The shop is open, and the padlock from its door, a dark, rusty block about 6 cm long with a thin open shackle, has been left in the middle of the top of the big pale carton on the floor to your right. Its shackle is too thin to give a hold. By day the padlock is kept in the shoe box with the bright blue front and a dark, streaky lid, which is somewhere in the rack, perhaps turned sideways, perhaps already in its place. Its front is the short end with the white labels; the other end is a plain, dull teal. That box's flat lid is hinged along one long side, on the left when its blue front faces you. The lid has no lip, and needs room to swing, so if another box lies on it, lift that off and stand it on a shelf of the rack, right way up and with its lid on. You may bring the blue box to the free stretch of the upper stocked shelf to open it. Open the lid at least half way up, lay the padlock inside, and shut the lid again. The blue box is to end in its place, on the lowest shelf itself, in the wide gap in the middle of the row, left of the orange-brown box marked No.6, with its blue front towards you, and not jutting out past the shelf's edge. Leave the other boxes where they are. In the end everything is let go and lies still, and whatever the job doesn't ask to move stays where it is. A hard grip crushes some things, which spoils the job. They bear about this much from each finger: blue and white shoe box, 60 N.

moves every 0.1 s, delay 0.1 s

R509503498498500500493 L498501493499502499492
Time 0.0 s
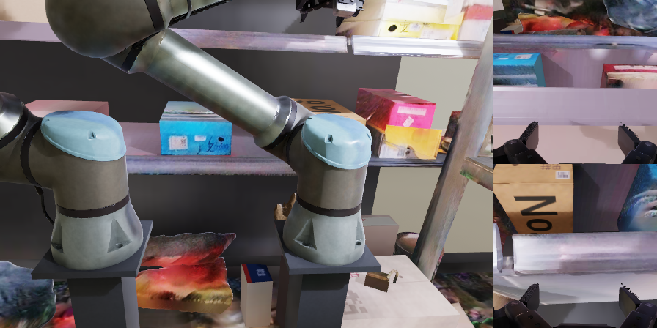C521 R547492492489555583401495491088 L414493480494588546400498491087

R518506496495500501493 L496501486498503499492
R537513490491500502474 L493502470496507497475
R547517485488499503481 L492502461495509496482
R556523477486496505465 L494503453496512494467
R556526472486493507479 L498504452498514493482
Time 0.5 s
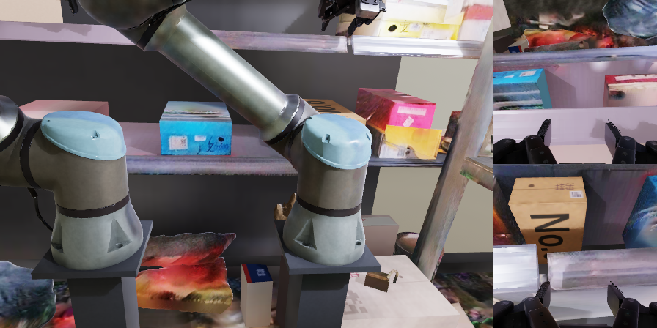C521 R563498487486565574401490490062 L411494467503591541400503502060

R545539479492489507468 L504524474504517491469
R533549490499486505482 L507543499509519491484
R510554506506486503476 L508560521514517493477
R498551515508488501490 L506563525515515496491
R480549523511490499482 L506567523516513498483
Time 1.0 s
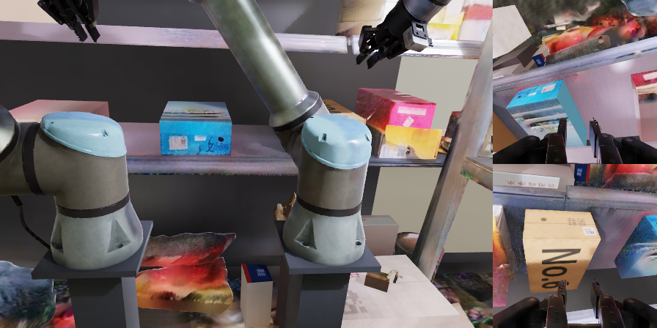C521 R575519484468565569406483472022 L414512465525583550405511530020

R473549525512490498491 L507568518516513498491
R462548526513491499481 L512562509516514498482
R456546526513491499489 L516556503516516497490
R447540523511492500488 L520539503516518495490
R442535521510492500500 L521528507515520493500
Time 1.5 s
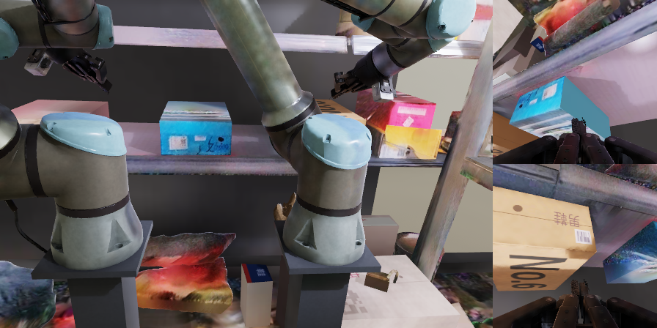C521 R558540495458552575411492456002 L420539470543566561416504554001

R436525518508492502500 L517509525514521490500
R434519517508491503500 L512501539513521487500
R441511519507490503500 L506501551512513490500
R449509522506489502500 L504508552511506494500
R460508525505490502500 L506512547510497499500
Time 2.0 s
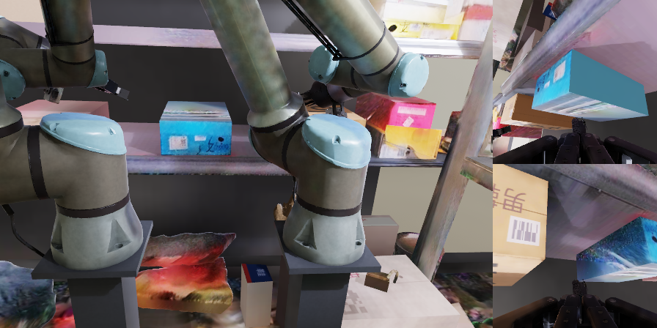C521 R533548503448542574417496444001 L425542485566547559432503574000

R465509525504490502500 L509510541509494500500
R470513524503491502500 L512503531509489499499
R470515524503490501500 L513497527510488497500
R467520520504491501500 L514486519512487492500
R463522518504490501500 L515481514513487489500
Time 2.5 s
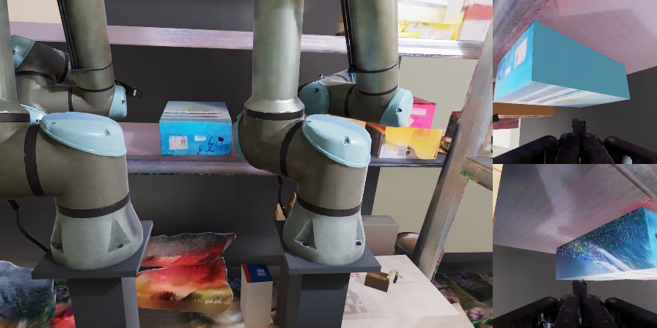C521 R516554515435536567428499430001 L430542502557532576422493562000

R461524510503491502500 L515476505513489486500
R462523507503491502500 L514475501513491486500
R470518501502494502500 L509479497510494488500
R478513501501496501500 L506484496507496491500
R489506499 L503493497503498496500
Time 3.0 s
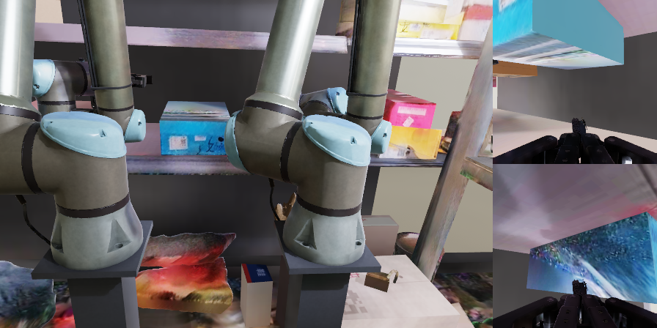C521 R501563518426531560437500423001 L435532503550507586413499550000

R496503500 L502497499
hold
hold
hold
hold
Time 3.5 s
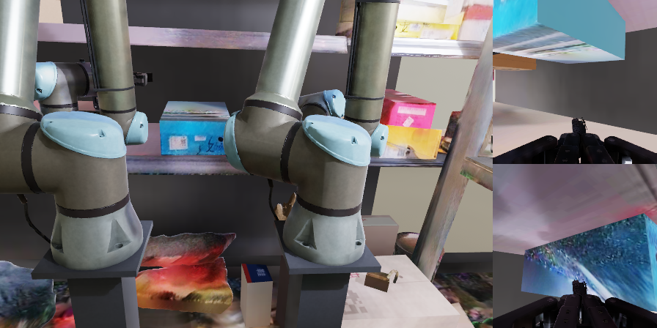C521 R500564518426531560437500422001 L436532502549505587413500549000

R496501504
R492503507
R487505510
R485505510
R485504508
R487503504
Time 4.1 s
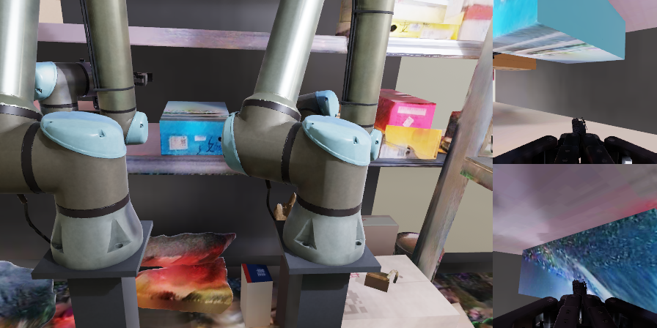C521 R496565522426531560437500422001 L436531502549505587413500549000

R489502501
R489501499
R490493499
R491486498
R492480499
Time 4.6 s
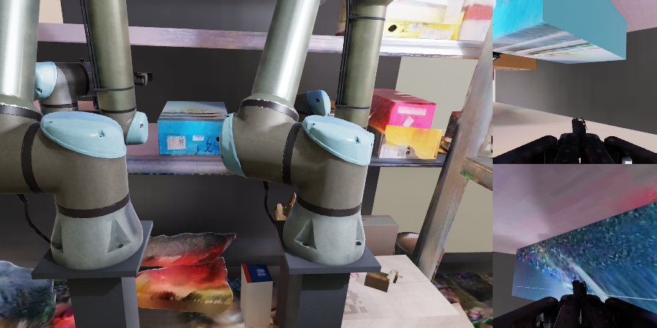C521 R490563522426531560437500422000 L436531502549505587413500549000

R492481499
R492480499
R493480499
R493480499
R492480499
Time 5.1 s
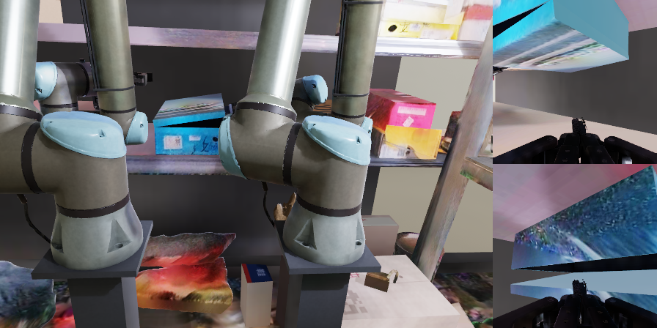C521 R487554522426531560437500422000 L436531502549505587413500549000

R501487500
R510494501
R511500501
R504500500
hold
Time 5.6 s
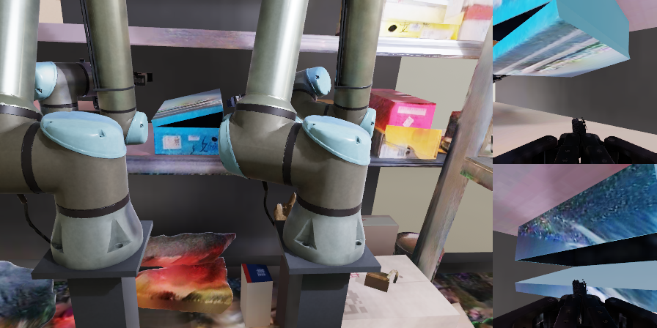C521 R489551522426531560437500422000 L436531502549505587413500549000

hold
R501505491
R503510482500501500500
R506516469501502500500
R506519463501503500500
R497516466
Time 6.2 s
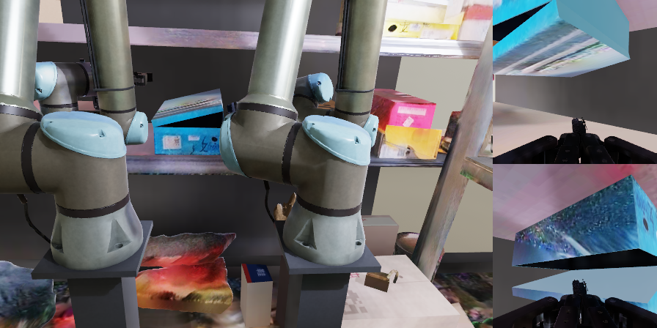C521 R490555514427531561436500423000 L436531502549505587413500549000

R487512474
R476504486
R471499492
R474482498501501502500
R482469499502501503500
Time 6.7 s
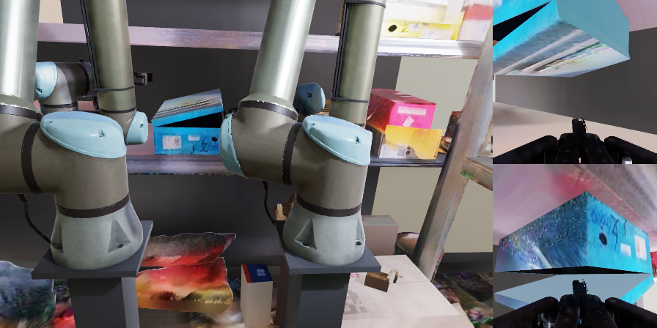C521 R483558505428530562435501424000 L436531502549505587413500549000

R485460499504500505500
R484460499505500506500
R481463498507500509500
R480464498508500510500
R477467498509500510500
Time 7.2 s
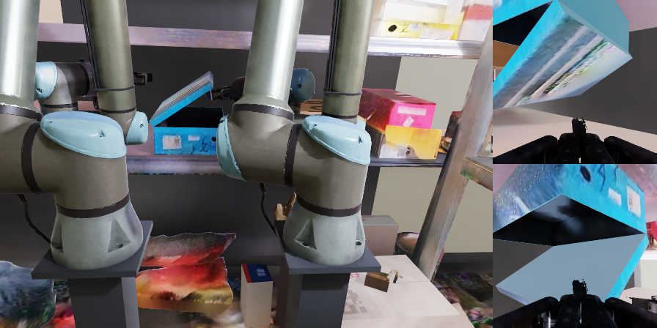C521 R474539504426516565434500425000 L436531502549505587413500549000

R475468498509500510500
R475473498507500509500
R478477498506499507500
R496493496503500504500
R513505494
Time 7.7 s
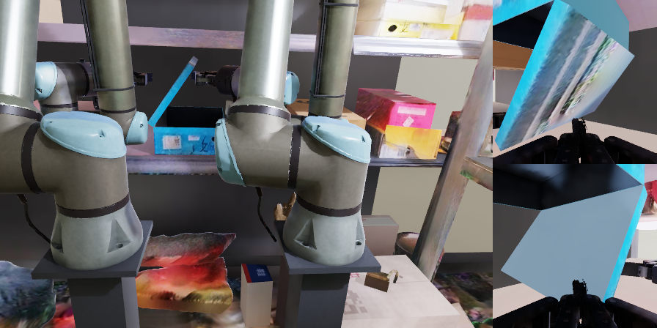C521 R464528504424500565435500424000 L436531502549505587413500549000

R535525495496502497514
R544533497493503494505
R545539502489505490513
R539537507487505489500
R533535510486506487514
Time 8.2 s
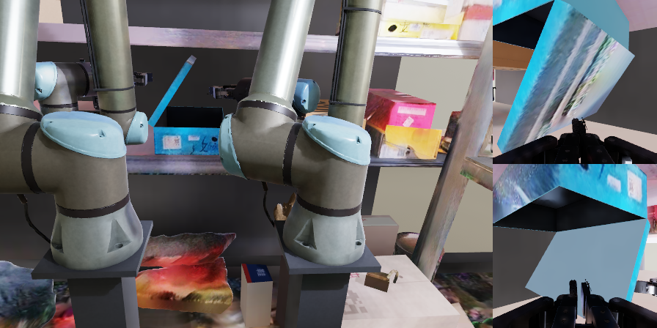C521 R481542503429515568431498428013 L436531502549505587413500549000

R532533511487506487508
R534535508486506486516
R538537507485506485510
R544538499484506484518
R547538494484505484511
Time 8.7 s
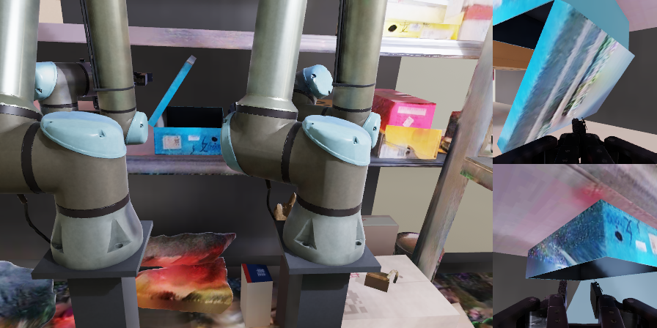C521 R498559506442546567423498436030 L436531502549505587413500549000

R553537483484503485519
R556537477484502486511
R559534468485501486518
R559533464486500487510
R559529460487499488516
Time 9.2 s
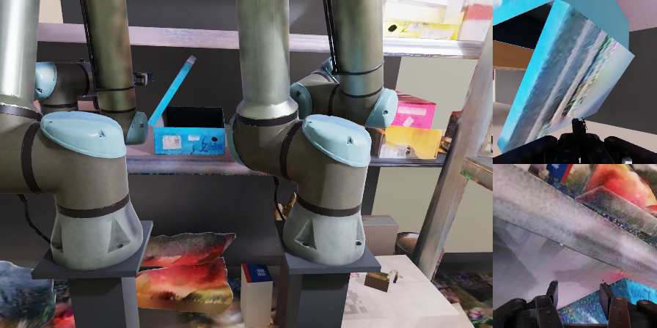C521 R523575494458573554421500439058 L436531502549505587413500549000

R558528458488498490508
R557527458489497490514
R557528458490496491507
R557531461491495492512
R557533462492495493506
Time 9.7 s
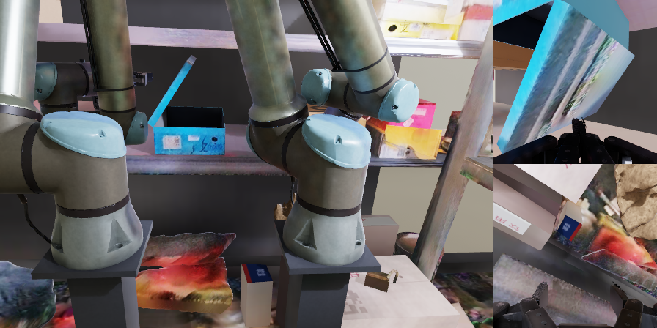C521 R549589475468587538424500435072 L436531502549505587413500549000

R557538466493493494509
R557539469494492495500
R556544474496490498506
R555545477498490499500
R553550483500488501500
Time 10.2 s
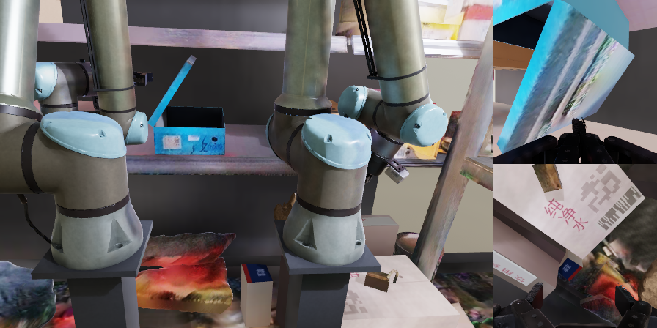C521 R573605462470591527432499426082 L436531502549505587413500549000

R552552486502486502500
R551554490503485503500
R550553490503486503500
R541548492502489503500
R533542493502491503500
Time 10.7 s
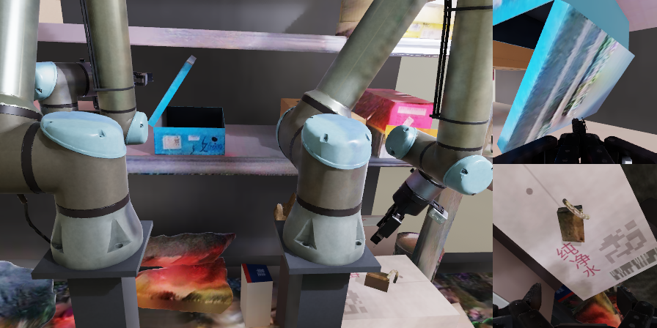C521 R598631456461589522451500413084 L436531502549505587413500549000

R520536496501494502500
R514534497501495501500
R506529498
R503526499
R500515500
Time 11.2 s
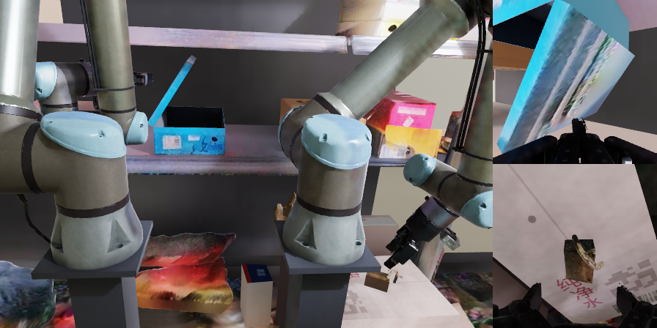C521 R604644455458588521457500410084 L436531502549505587413500549000

R500507500
hold
hold
R497506501498500498500
R494512502497500495500
R489519503496500493500
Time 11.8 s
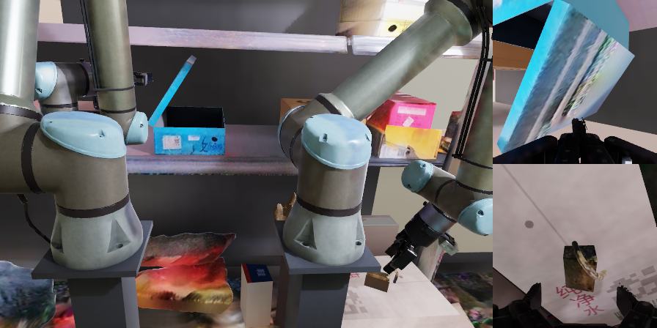C521 R603649455460590519457500410084 L436531502549505587413500549000

R488522504496500492500
R488522504497500494494
R490520503498500497494
R493517502500500499491
R494515503
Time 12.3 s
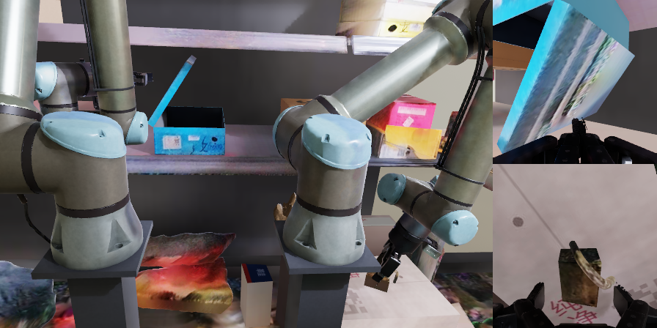C521 R599657457467593516457500410078 L436531502549505587413500549000

R497509502500500500460
R498504501500500500460
R500500500500500500460
R500500500500500500460
R500500500500500500460
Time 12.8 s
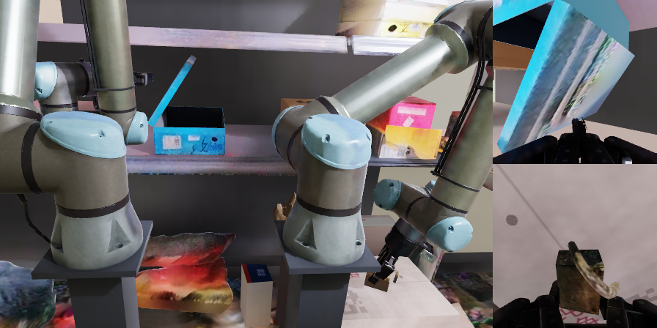C521 R598660457468593516457500410044 L436531502549505587413500549000

R500500500500500500460
R500500500500500500460
hold
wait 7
R498491501500502501490
R495482503501503502490
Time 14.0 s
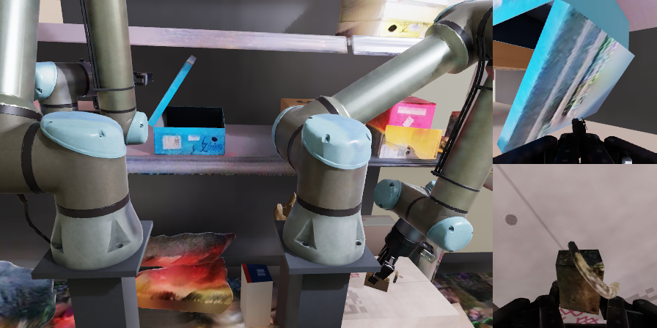C521 R598660457467593516457500410044 L436531502549505587413500549000

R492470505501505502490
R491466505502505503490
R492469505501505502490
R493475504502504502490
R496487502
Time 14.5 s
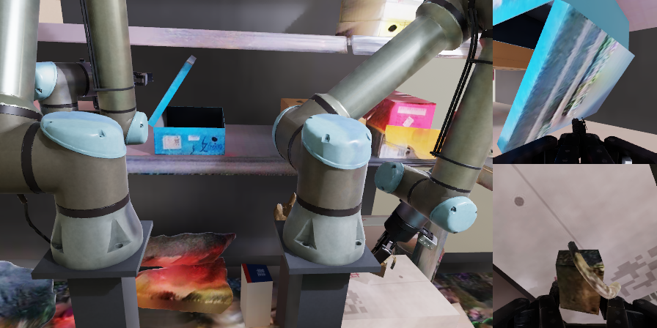C521 R594647459465592520450500413041 L436531502549505587413500549000

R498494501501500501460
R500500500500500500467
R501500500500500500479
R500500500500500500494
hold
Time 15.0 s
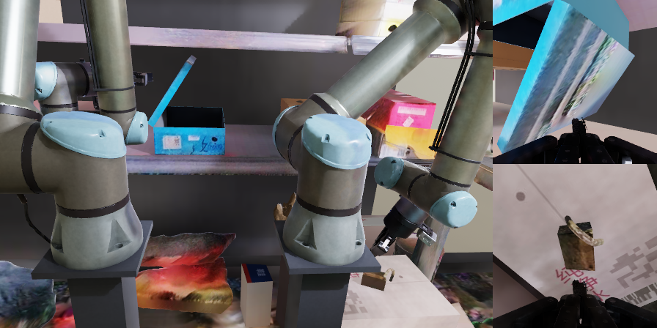C521 R594645460465591521449500414001 L436531502549505587413500549000

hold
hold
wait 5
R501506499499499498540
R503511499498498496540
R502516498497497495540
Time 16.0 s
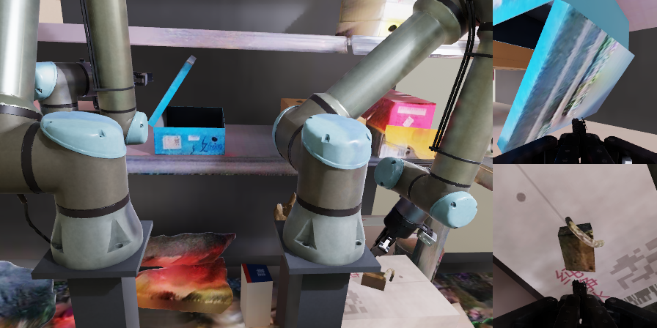C521 R594647459466592519451500413013 L436531502549505587413500549000

R502516498497496495540
R502517498498496495540
R503517498498496495535
R502517498498496495522
R502517498497496495510
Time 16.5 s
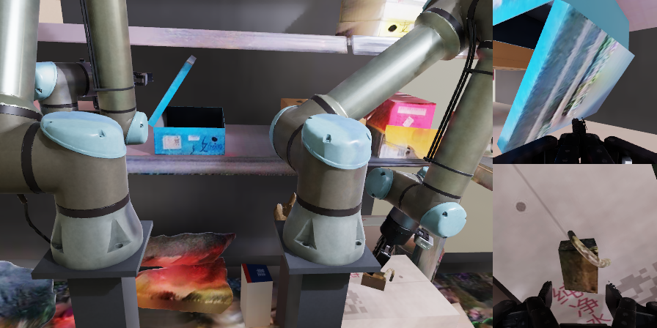C521 R596654459473595515455501410067 L436531502549505587413500549000

R502517498497496495500
R502517498497496495500
R502516498497496496500
R502515498498496496500
R501510498499498498460
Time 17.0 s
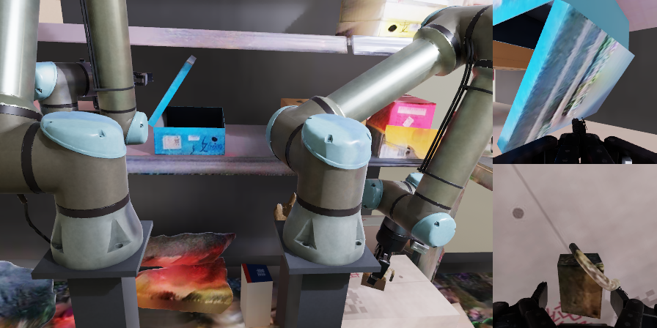C521 R597661458480598509461500408072 L436531502549505587413500549000

R499505499500499499460
R499501500500500500460
R499500500500500500460
R499500500500500500460
R499500500500500500460
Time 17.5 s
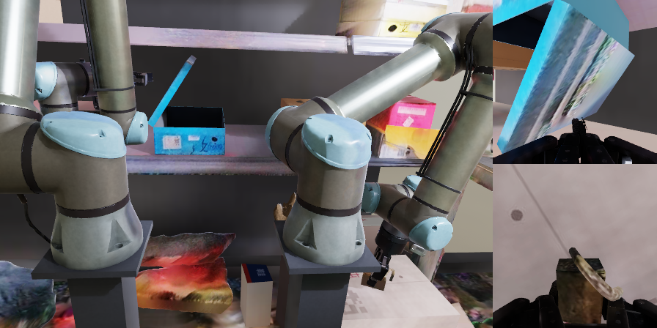C521 R598663457481598508463500407045 L436531502549505587413500549000

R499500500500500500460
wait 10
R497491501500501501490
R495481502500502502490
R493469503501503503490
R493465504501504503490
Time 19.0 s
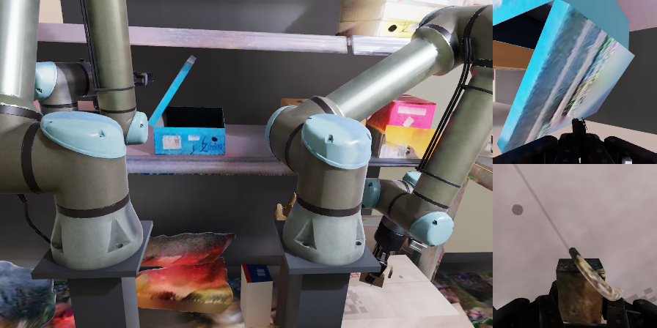C521 R596659458480598508461500408045 L436531502549505587413500549000

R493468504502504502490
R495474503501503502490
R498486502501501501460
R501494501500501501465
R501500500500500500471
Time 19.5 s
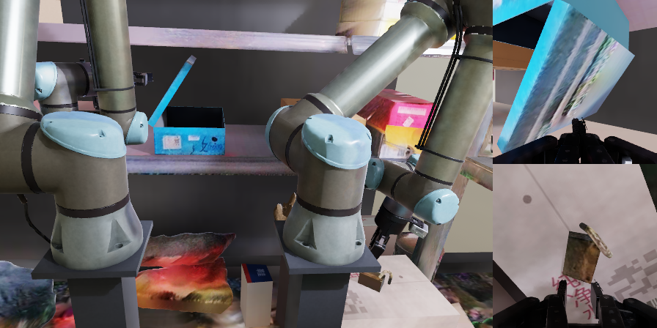C521 R593648459477597511457500410022 L436531502549505587413500549000

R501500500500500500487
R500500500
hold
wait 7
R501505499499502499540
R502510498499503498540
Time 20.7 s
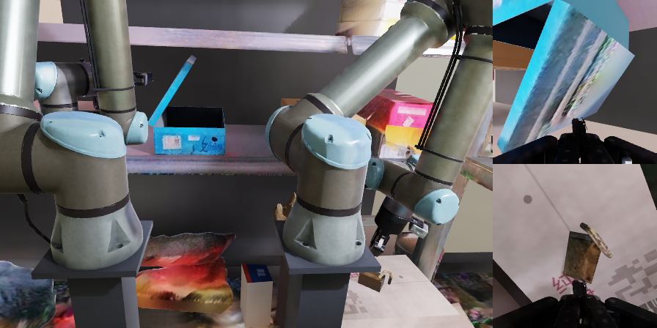C521 R593648459477597511457500410001 L436531502549505587413500549000

R503514498498504497540
R503515499498504497540
R503515499498505497540
R503515498498505497534
R503515498498505496522
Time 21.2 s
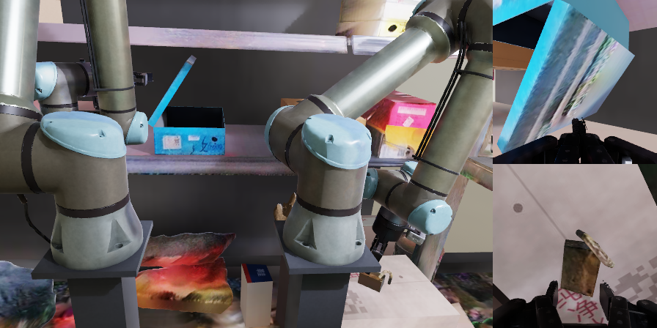C521 R594654458482598510451499413056 L436531502549505587413500549000

R503515498498504496510
R503515498498504496500
R504514498498504497500
R503514499498505497500
R503513499499504497500
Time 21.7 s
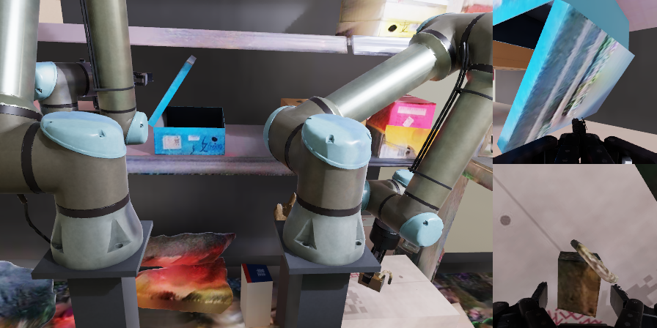C521 R595661457488599507445499416072 L436531502549505587413500549000

R502508499499503498460
R502503500500501499460
R501500500500500500460
R501500501500500500460
R501500500500500500460
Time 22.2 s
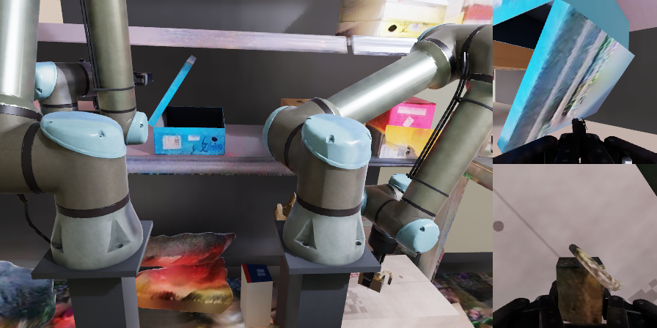C521 R596663457490599507443500418045 L436531502549505587413500549000

R501500500500500500460
R501500500500500500460
hold
hold
hold
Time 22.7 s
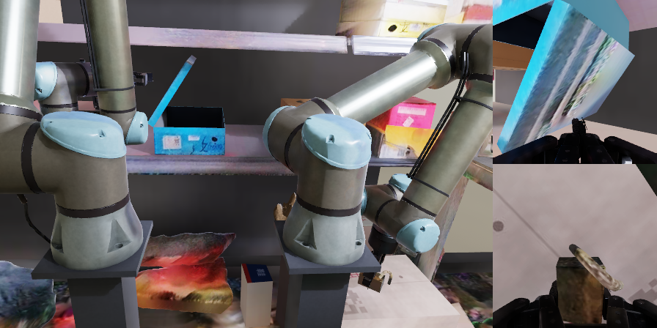C521 R596663457489599507443499418045 L436531502549505587413500549000

R501494500
R501489500
R501490500
R501495500
hold
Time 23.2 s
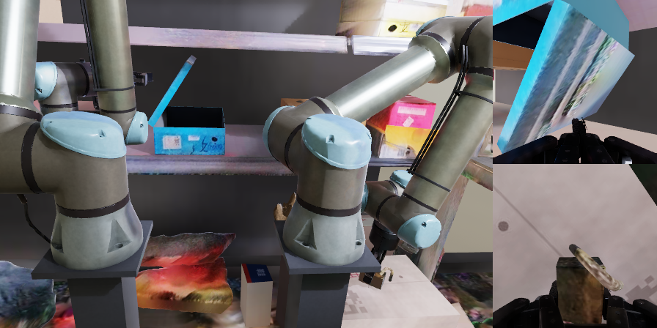C521 R596661457489599507443499418045 L436531502549505587413500549000

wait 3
R497489501
R494479501
R488464505 L501500501
R484456509499501500490 L501500501501501501500
R474445514499503499490 L503500502502501502500
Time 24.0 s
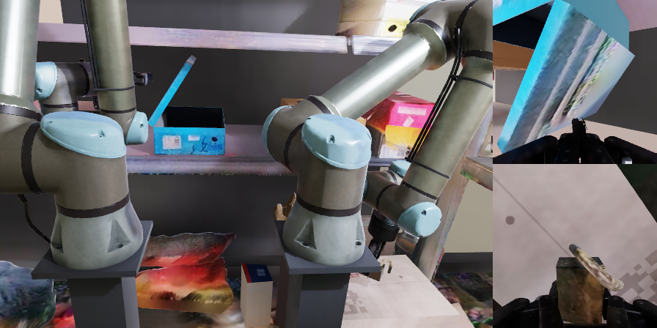C521 R593652458489599506443499418045 L436531503549505587413499550000

R467441515498505499490 L504500502502502503500
R458440512498506499490 L505499503502502503500
R454442509498505499490 L505499503503502503500
R448445506499506499490 L505498503503502503500
R447447506500506498490 L505499503503502502500
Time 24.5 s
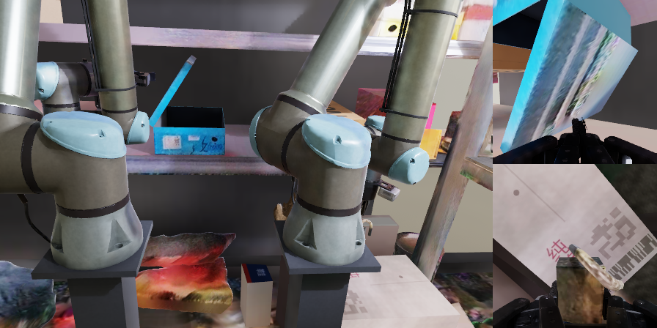C521 R576625463491600504437498423045 L438531504552504586415494552000

R446449508503507498490 L505498504502502502500
R445450510505506497490 L506498504503502501500
R445451515508507498490 L506497503502502501500
R446450518510507499490 L506497503502502500500
R448449522513506501490 L505497502501502499500
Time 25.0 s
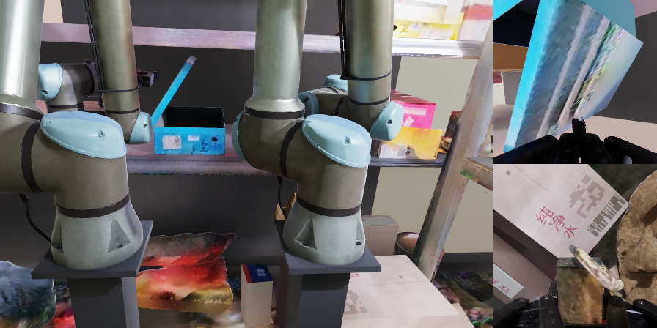C521 R549600469495599513428506431045 L440530505554502584417490554000

R449449524515505501490 L506497503501502499500
R450450531519504501490 L505497502501502498500
R451451535521504500490 L505497503501502498500
R452452539524502501490 L504497502501502497500
R452452539525501502490 L504497502501501497500
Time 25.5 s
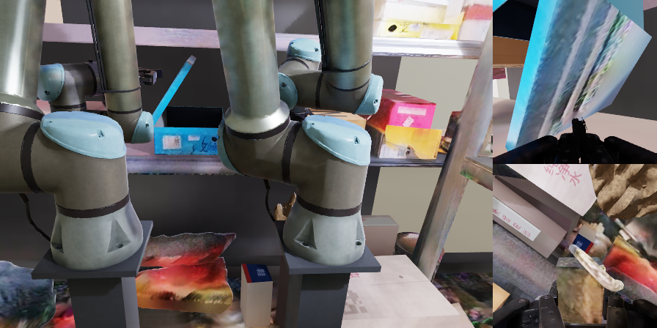C521 R528579481496592539424522439045 L442529506557499582418491557000

R451452537527499505490 L503497502501501497500
R448453533528498506490 L503497502500501497500
R445453527527498509490 L503497502500501497500
R442454522525497512490 L503497502500501497500
R439458520520497517490 L504497502500501497500
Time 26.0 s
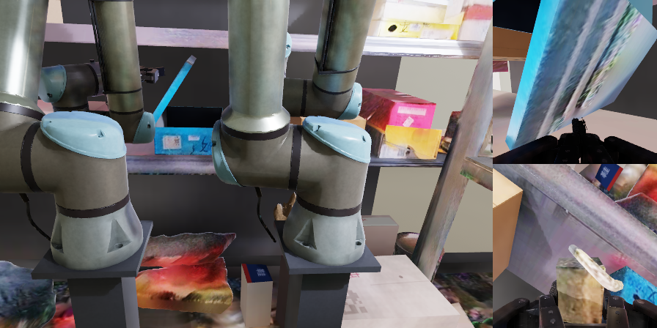C521 R505557496488567574421539452045 L444527507558496581419495558000

R436463520517496520490 L505497502499502498500
R437484530507499522490 L507497502498504498500
R441502539499500523490 L508495503497505499500
R451520544491502520490 L507495503497505499500
R458526541489502517490 L506495502498504500500
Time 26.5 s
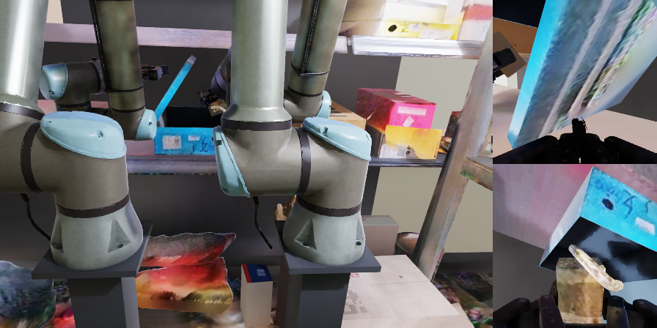C521 R477548510469548582412519456045 L446526508562497578422499562000

R471525529490502511490 L504497501498503500500
R479519520493502508490 L503497500
R490509508497501504490 L502498500
R495504504
hold
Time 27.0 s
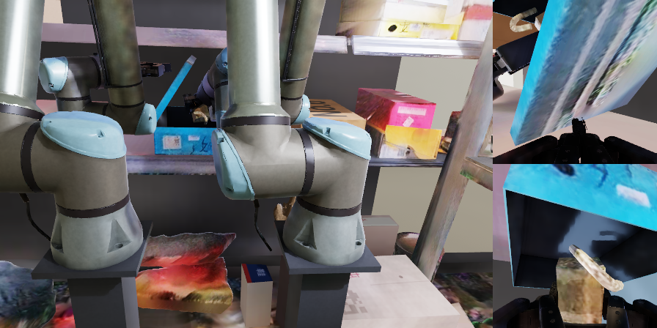C521 R467557520464552577410500457045 L448525508565499576424500565000

hold
hold
R495508504498501499490
R491516508496502498490
R486525513493504497490
R484529514492505497490
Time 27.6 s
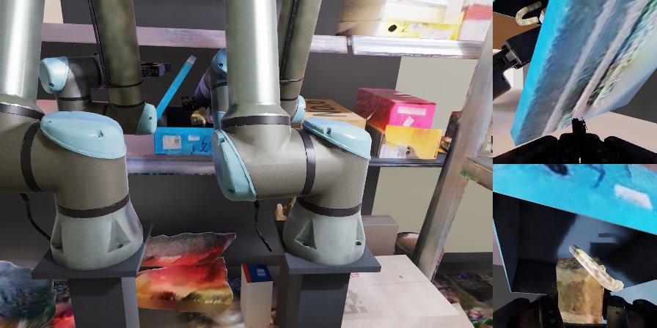C521 R465560522466555576409500459045 L448525508565499576424500565000

R485528513492505497490
R489524510493504497490
R493521507494503497490
R494520505494502498490
R495519504494502498490
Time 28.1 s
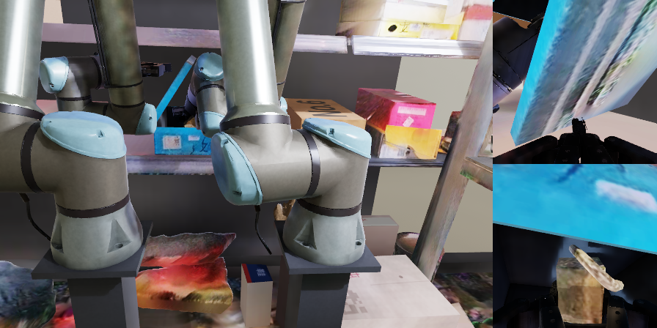C521 R459573527474565571406500465045 L448525508565499576424500565000

R496517503494502498490
R498511502496501498533
R499505501498500499533
R500500500500500500533
R500500500500500500526
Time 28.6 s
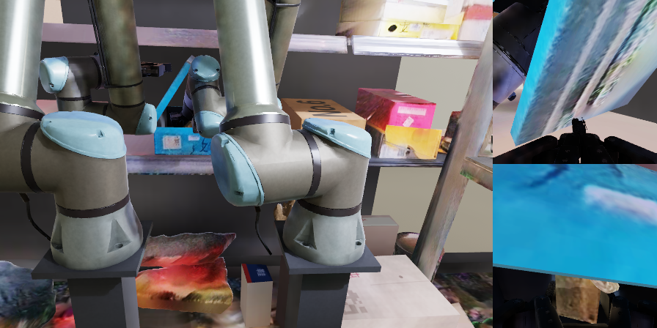C521 R459577528476570568406500467064 L448525508565499576424500565000

R502490497504500501514
R504482494507499502500
R508471489511498504500
R510468487511497505500
R517463481511494505500
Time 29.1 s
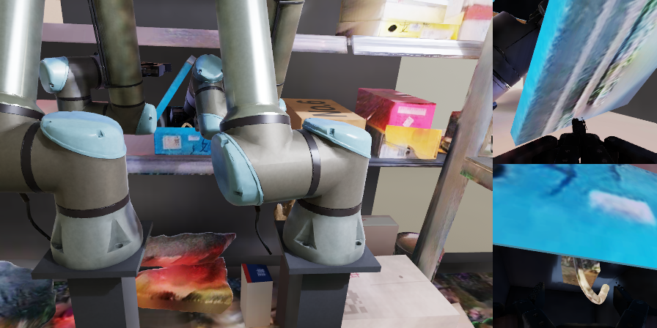C521 R461569525472561574406500465078 L448525508565499576424500565000

R522460478511492505500
R538461475511488505500
R548464475510486505500
R560475480506486503505
R562483485504487502505
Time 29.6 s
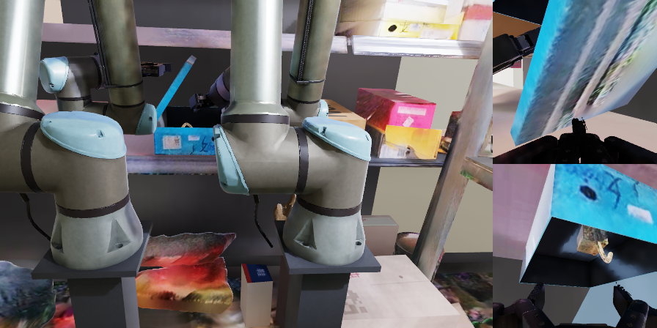C521 R478553514454546576414500448078 L448525508565499576424500565000

R562491490502488501507
R559492491503489501500
R548493493502491501500
R540495494502493501500
R529496495501494501500
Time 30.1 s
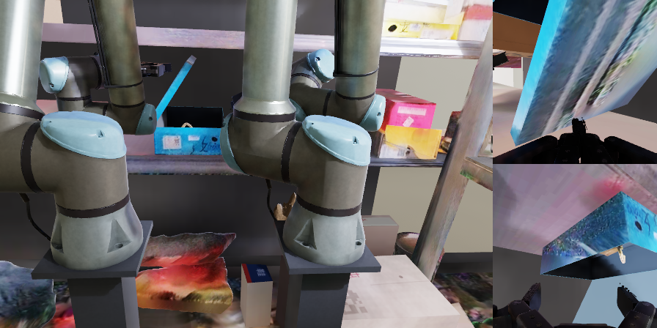C521 R502550510442544569423500436085 L448525508565499576424500565000

R525497496501496500500
R517497498501497500500
R512498499
R505498500
R502499500
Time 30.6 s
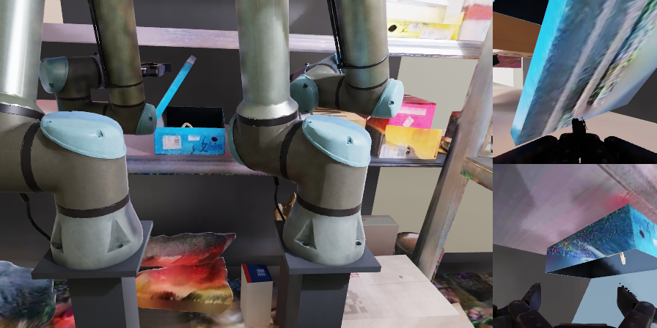C521 R511549509438543566427500432085 L448525508565499576424500565000

hold
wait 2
L506504501499501501500
L512508501498501502500
L520512502496501504500
L523514503495500504500
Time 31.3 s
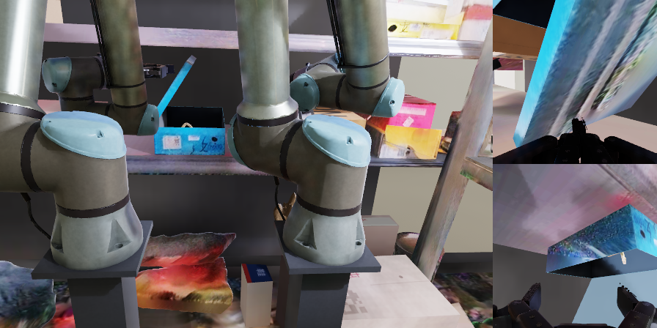C521 R511548509438543566427500432085 L451527508565501576424500565000

L530517504494500505500
L533521504493500505500
L534525503492500507500
L532528504491500508500
L529531504490500509500
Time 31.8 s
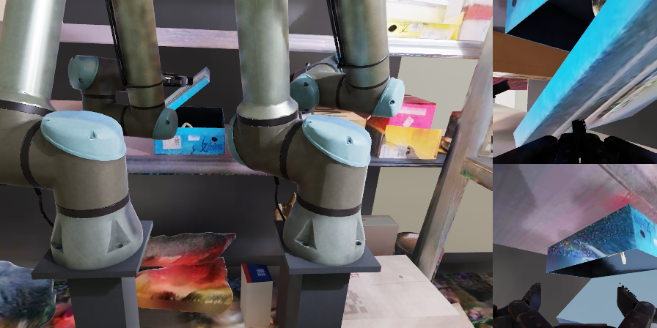C521 R511548509438542566427500432085 L466537510564517575424500565000

L527533504489500509500
L522534503489500510500
L520534502489500510500
L514529501490500509500
L511525501491500507500
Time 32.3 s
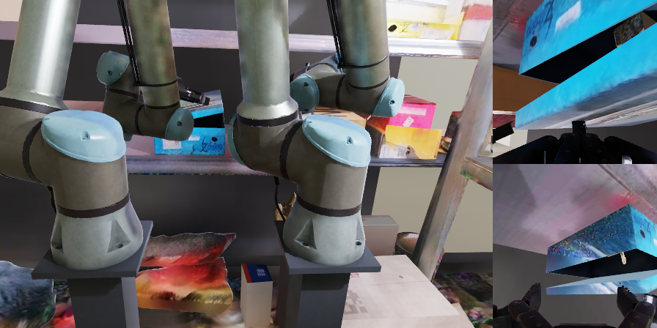C521 R511548509438542566427500432085 L477552511560539570424500565000

L507518500494500505500
L507513499496500504500
L506510498497500503500
L506509497497500503500
L500498494498500501514
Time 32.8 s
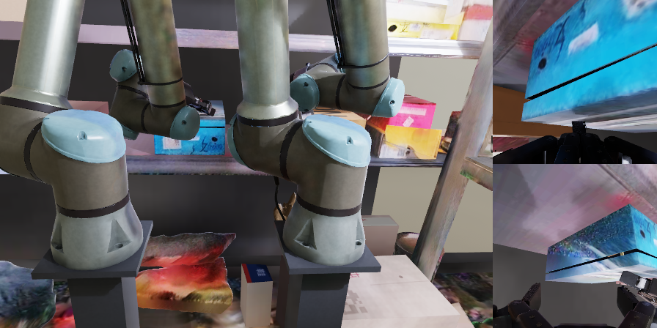C521 R511548509438542566427500432085 L479558511557547567424500565000

L495487492499500501511
L480473486502501497534
L469469482505502495522
L452469478510504490540
L445473478513505488535
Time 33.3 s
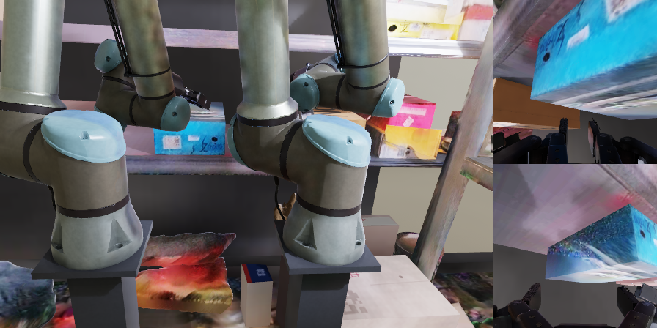C521 R511548509438542566427500432085 L472549505560543567426500567031

L443479480514505487540
L449482483513505488530
L463488488509504491525
L473492492506503494513
L488497496502501497507
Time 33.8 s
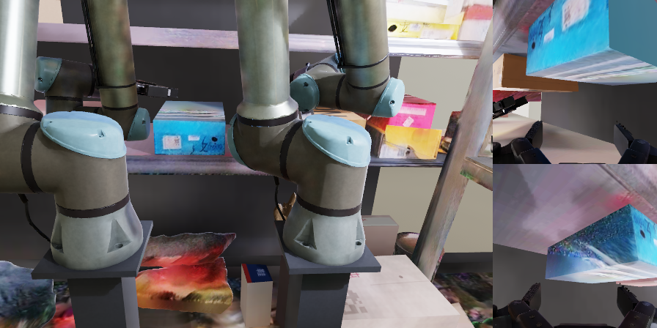C521 R511548509438542566427500432085 L449540497572517568431500573087

L494499499
hold
hold
hold
hold
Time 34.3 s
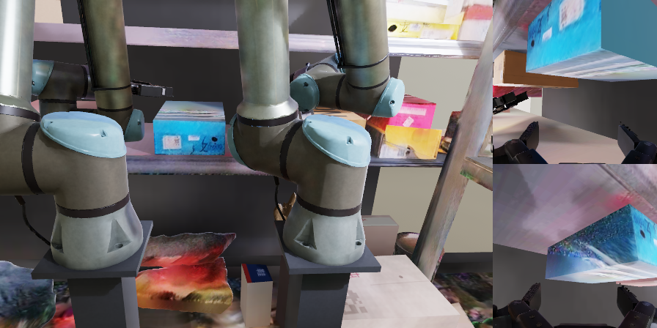C521 R511548509438542566427500432085 L448539497572516568431500573087

hold
hold
hold
hold
hold
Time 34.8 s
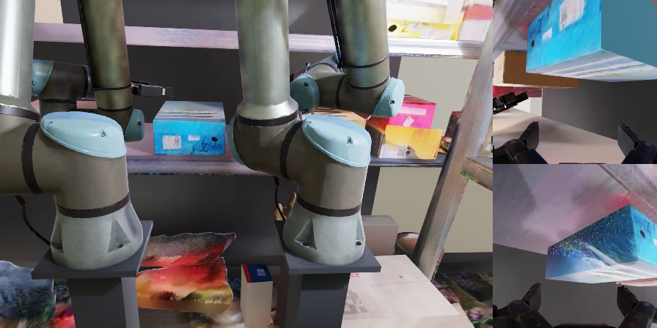C521 R511548509438542566427500432085 L448539497572516568431500573087

hold
hold
hold
hold
hold
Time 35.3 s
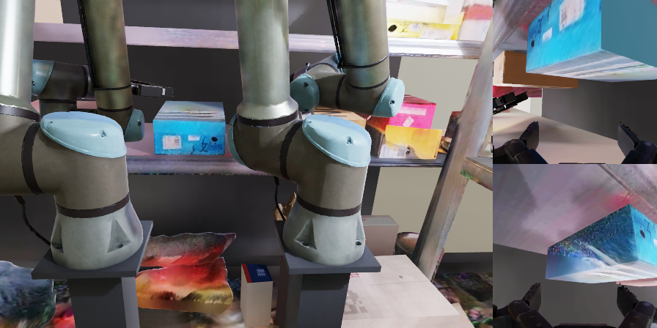C521 R511548509438542566427500432085 L448539497572516568431500573087

done
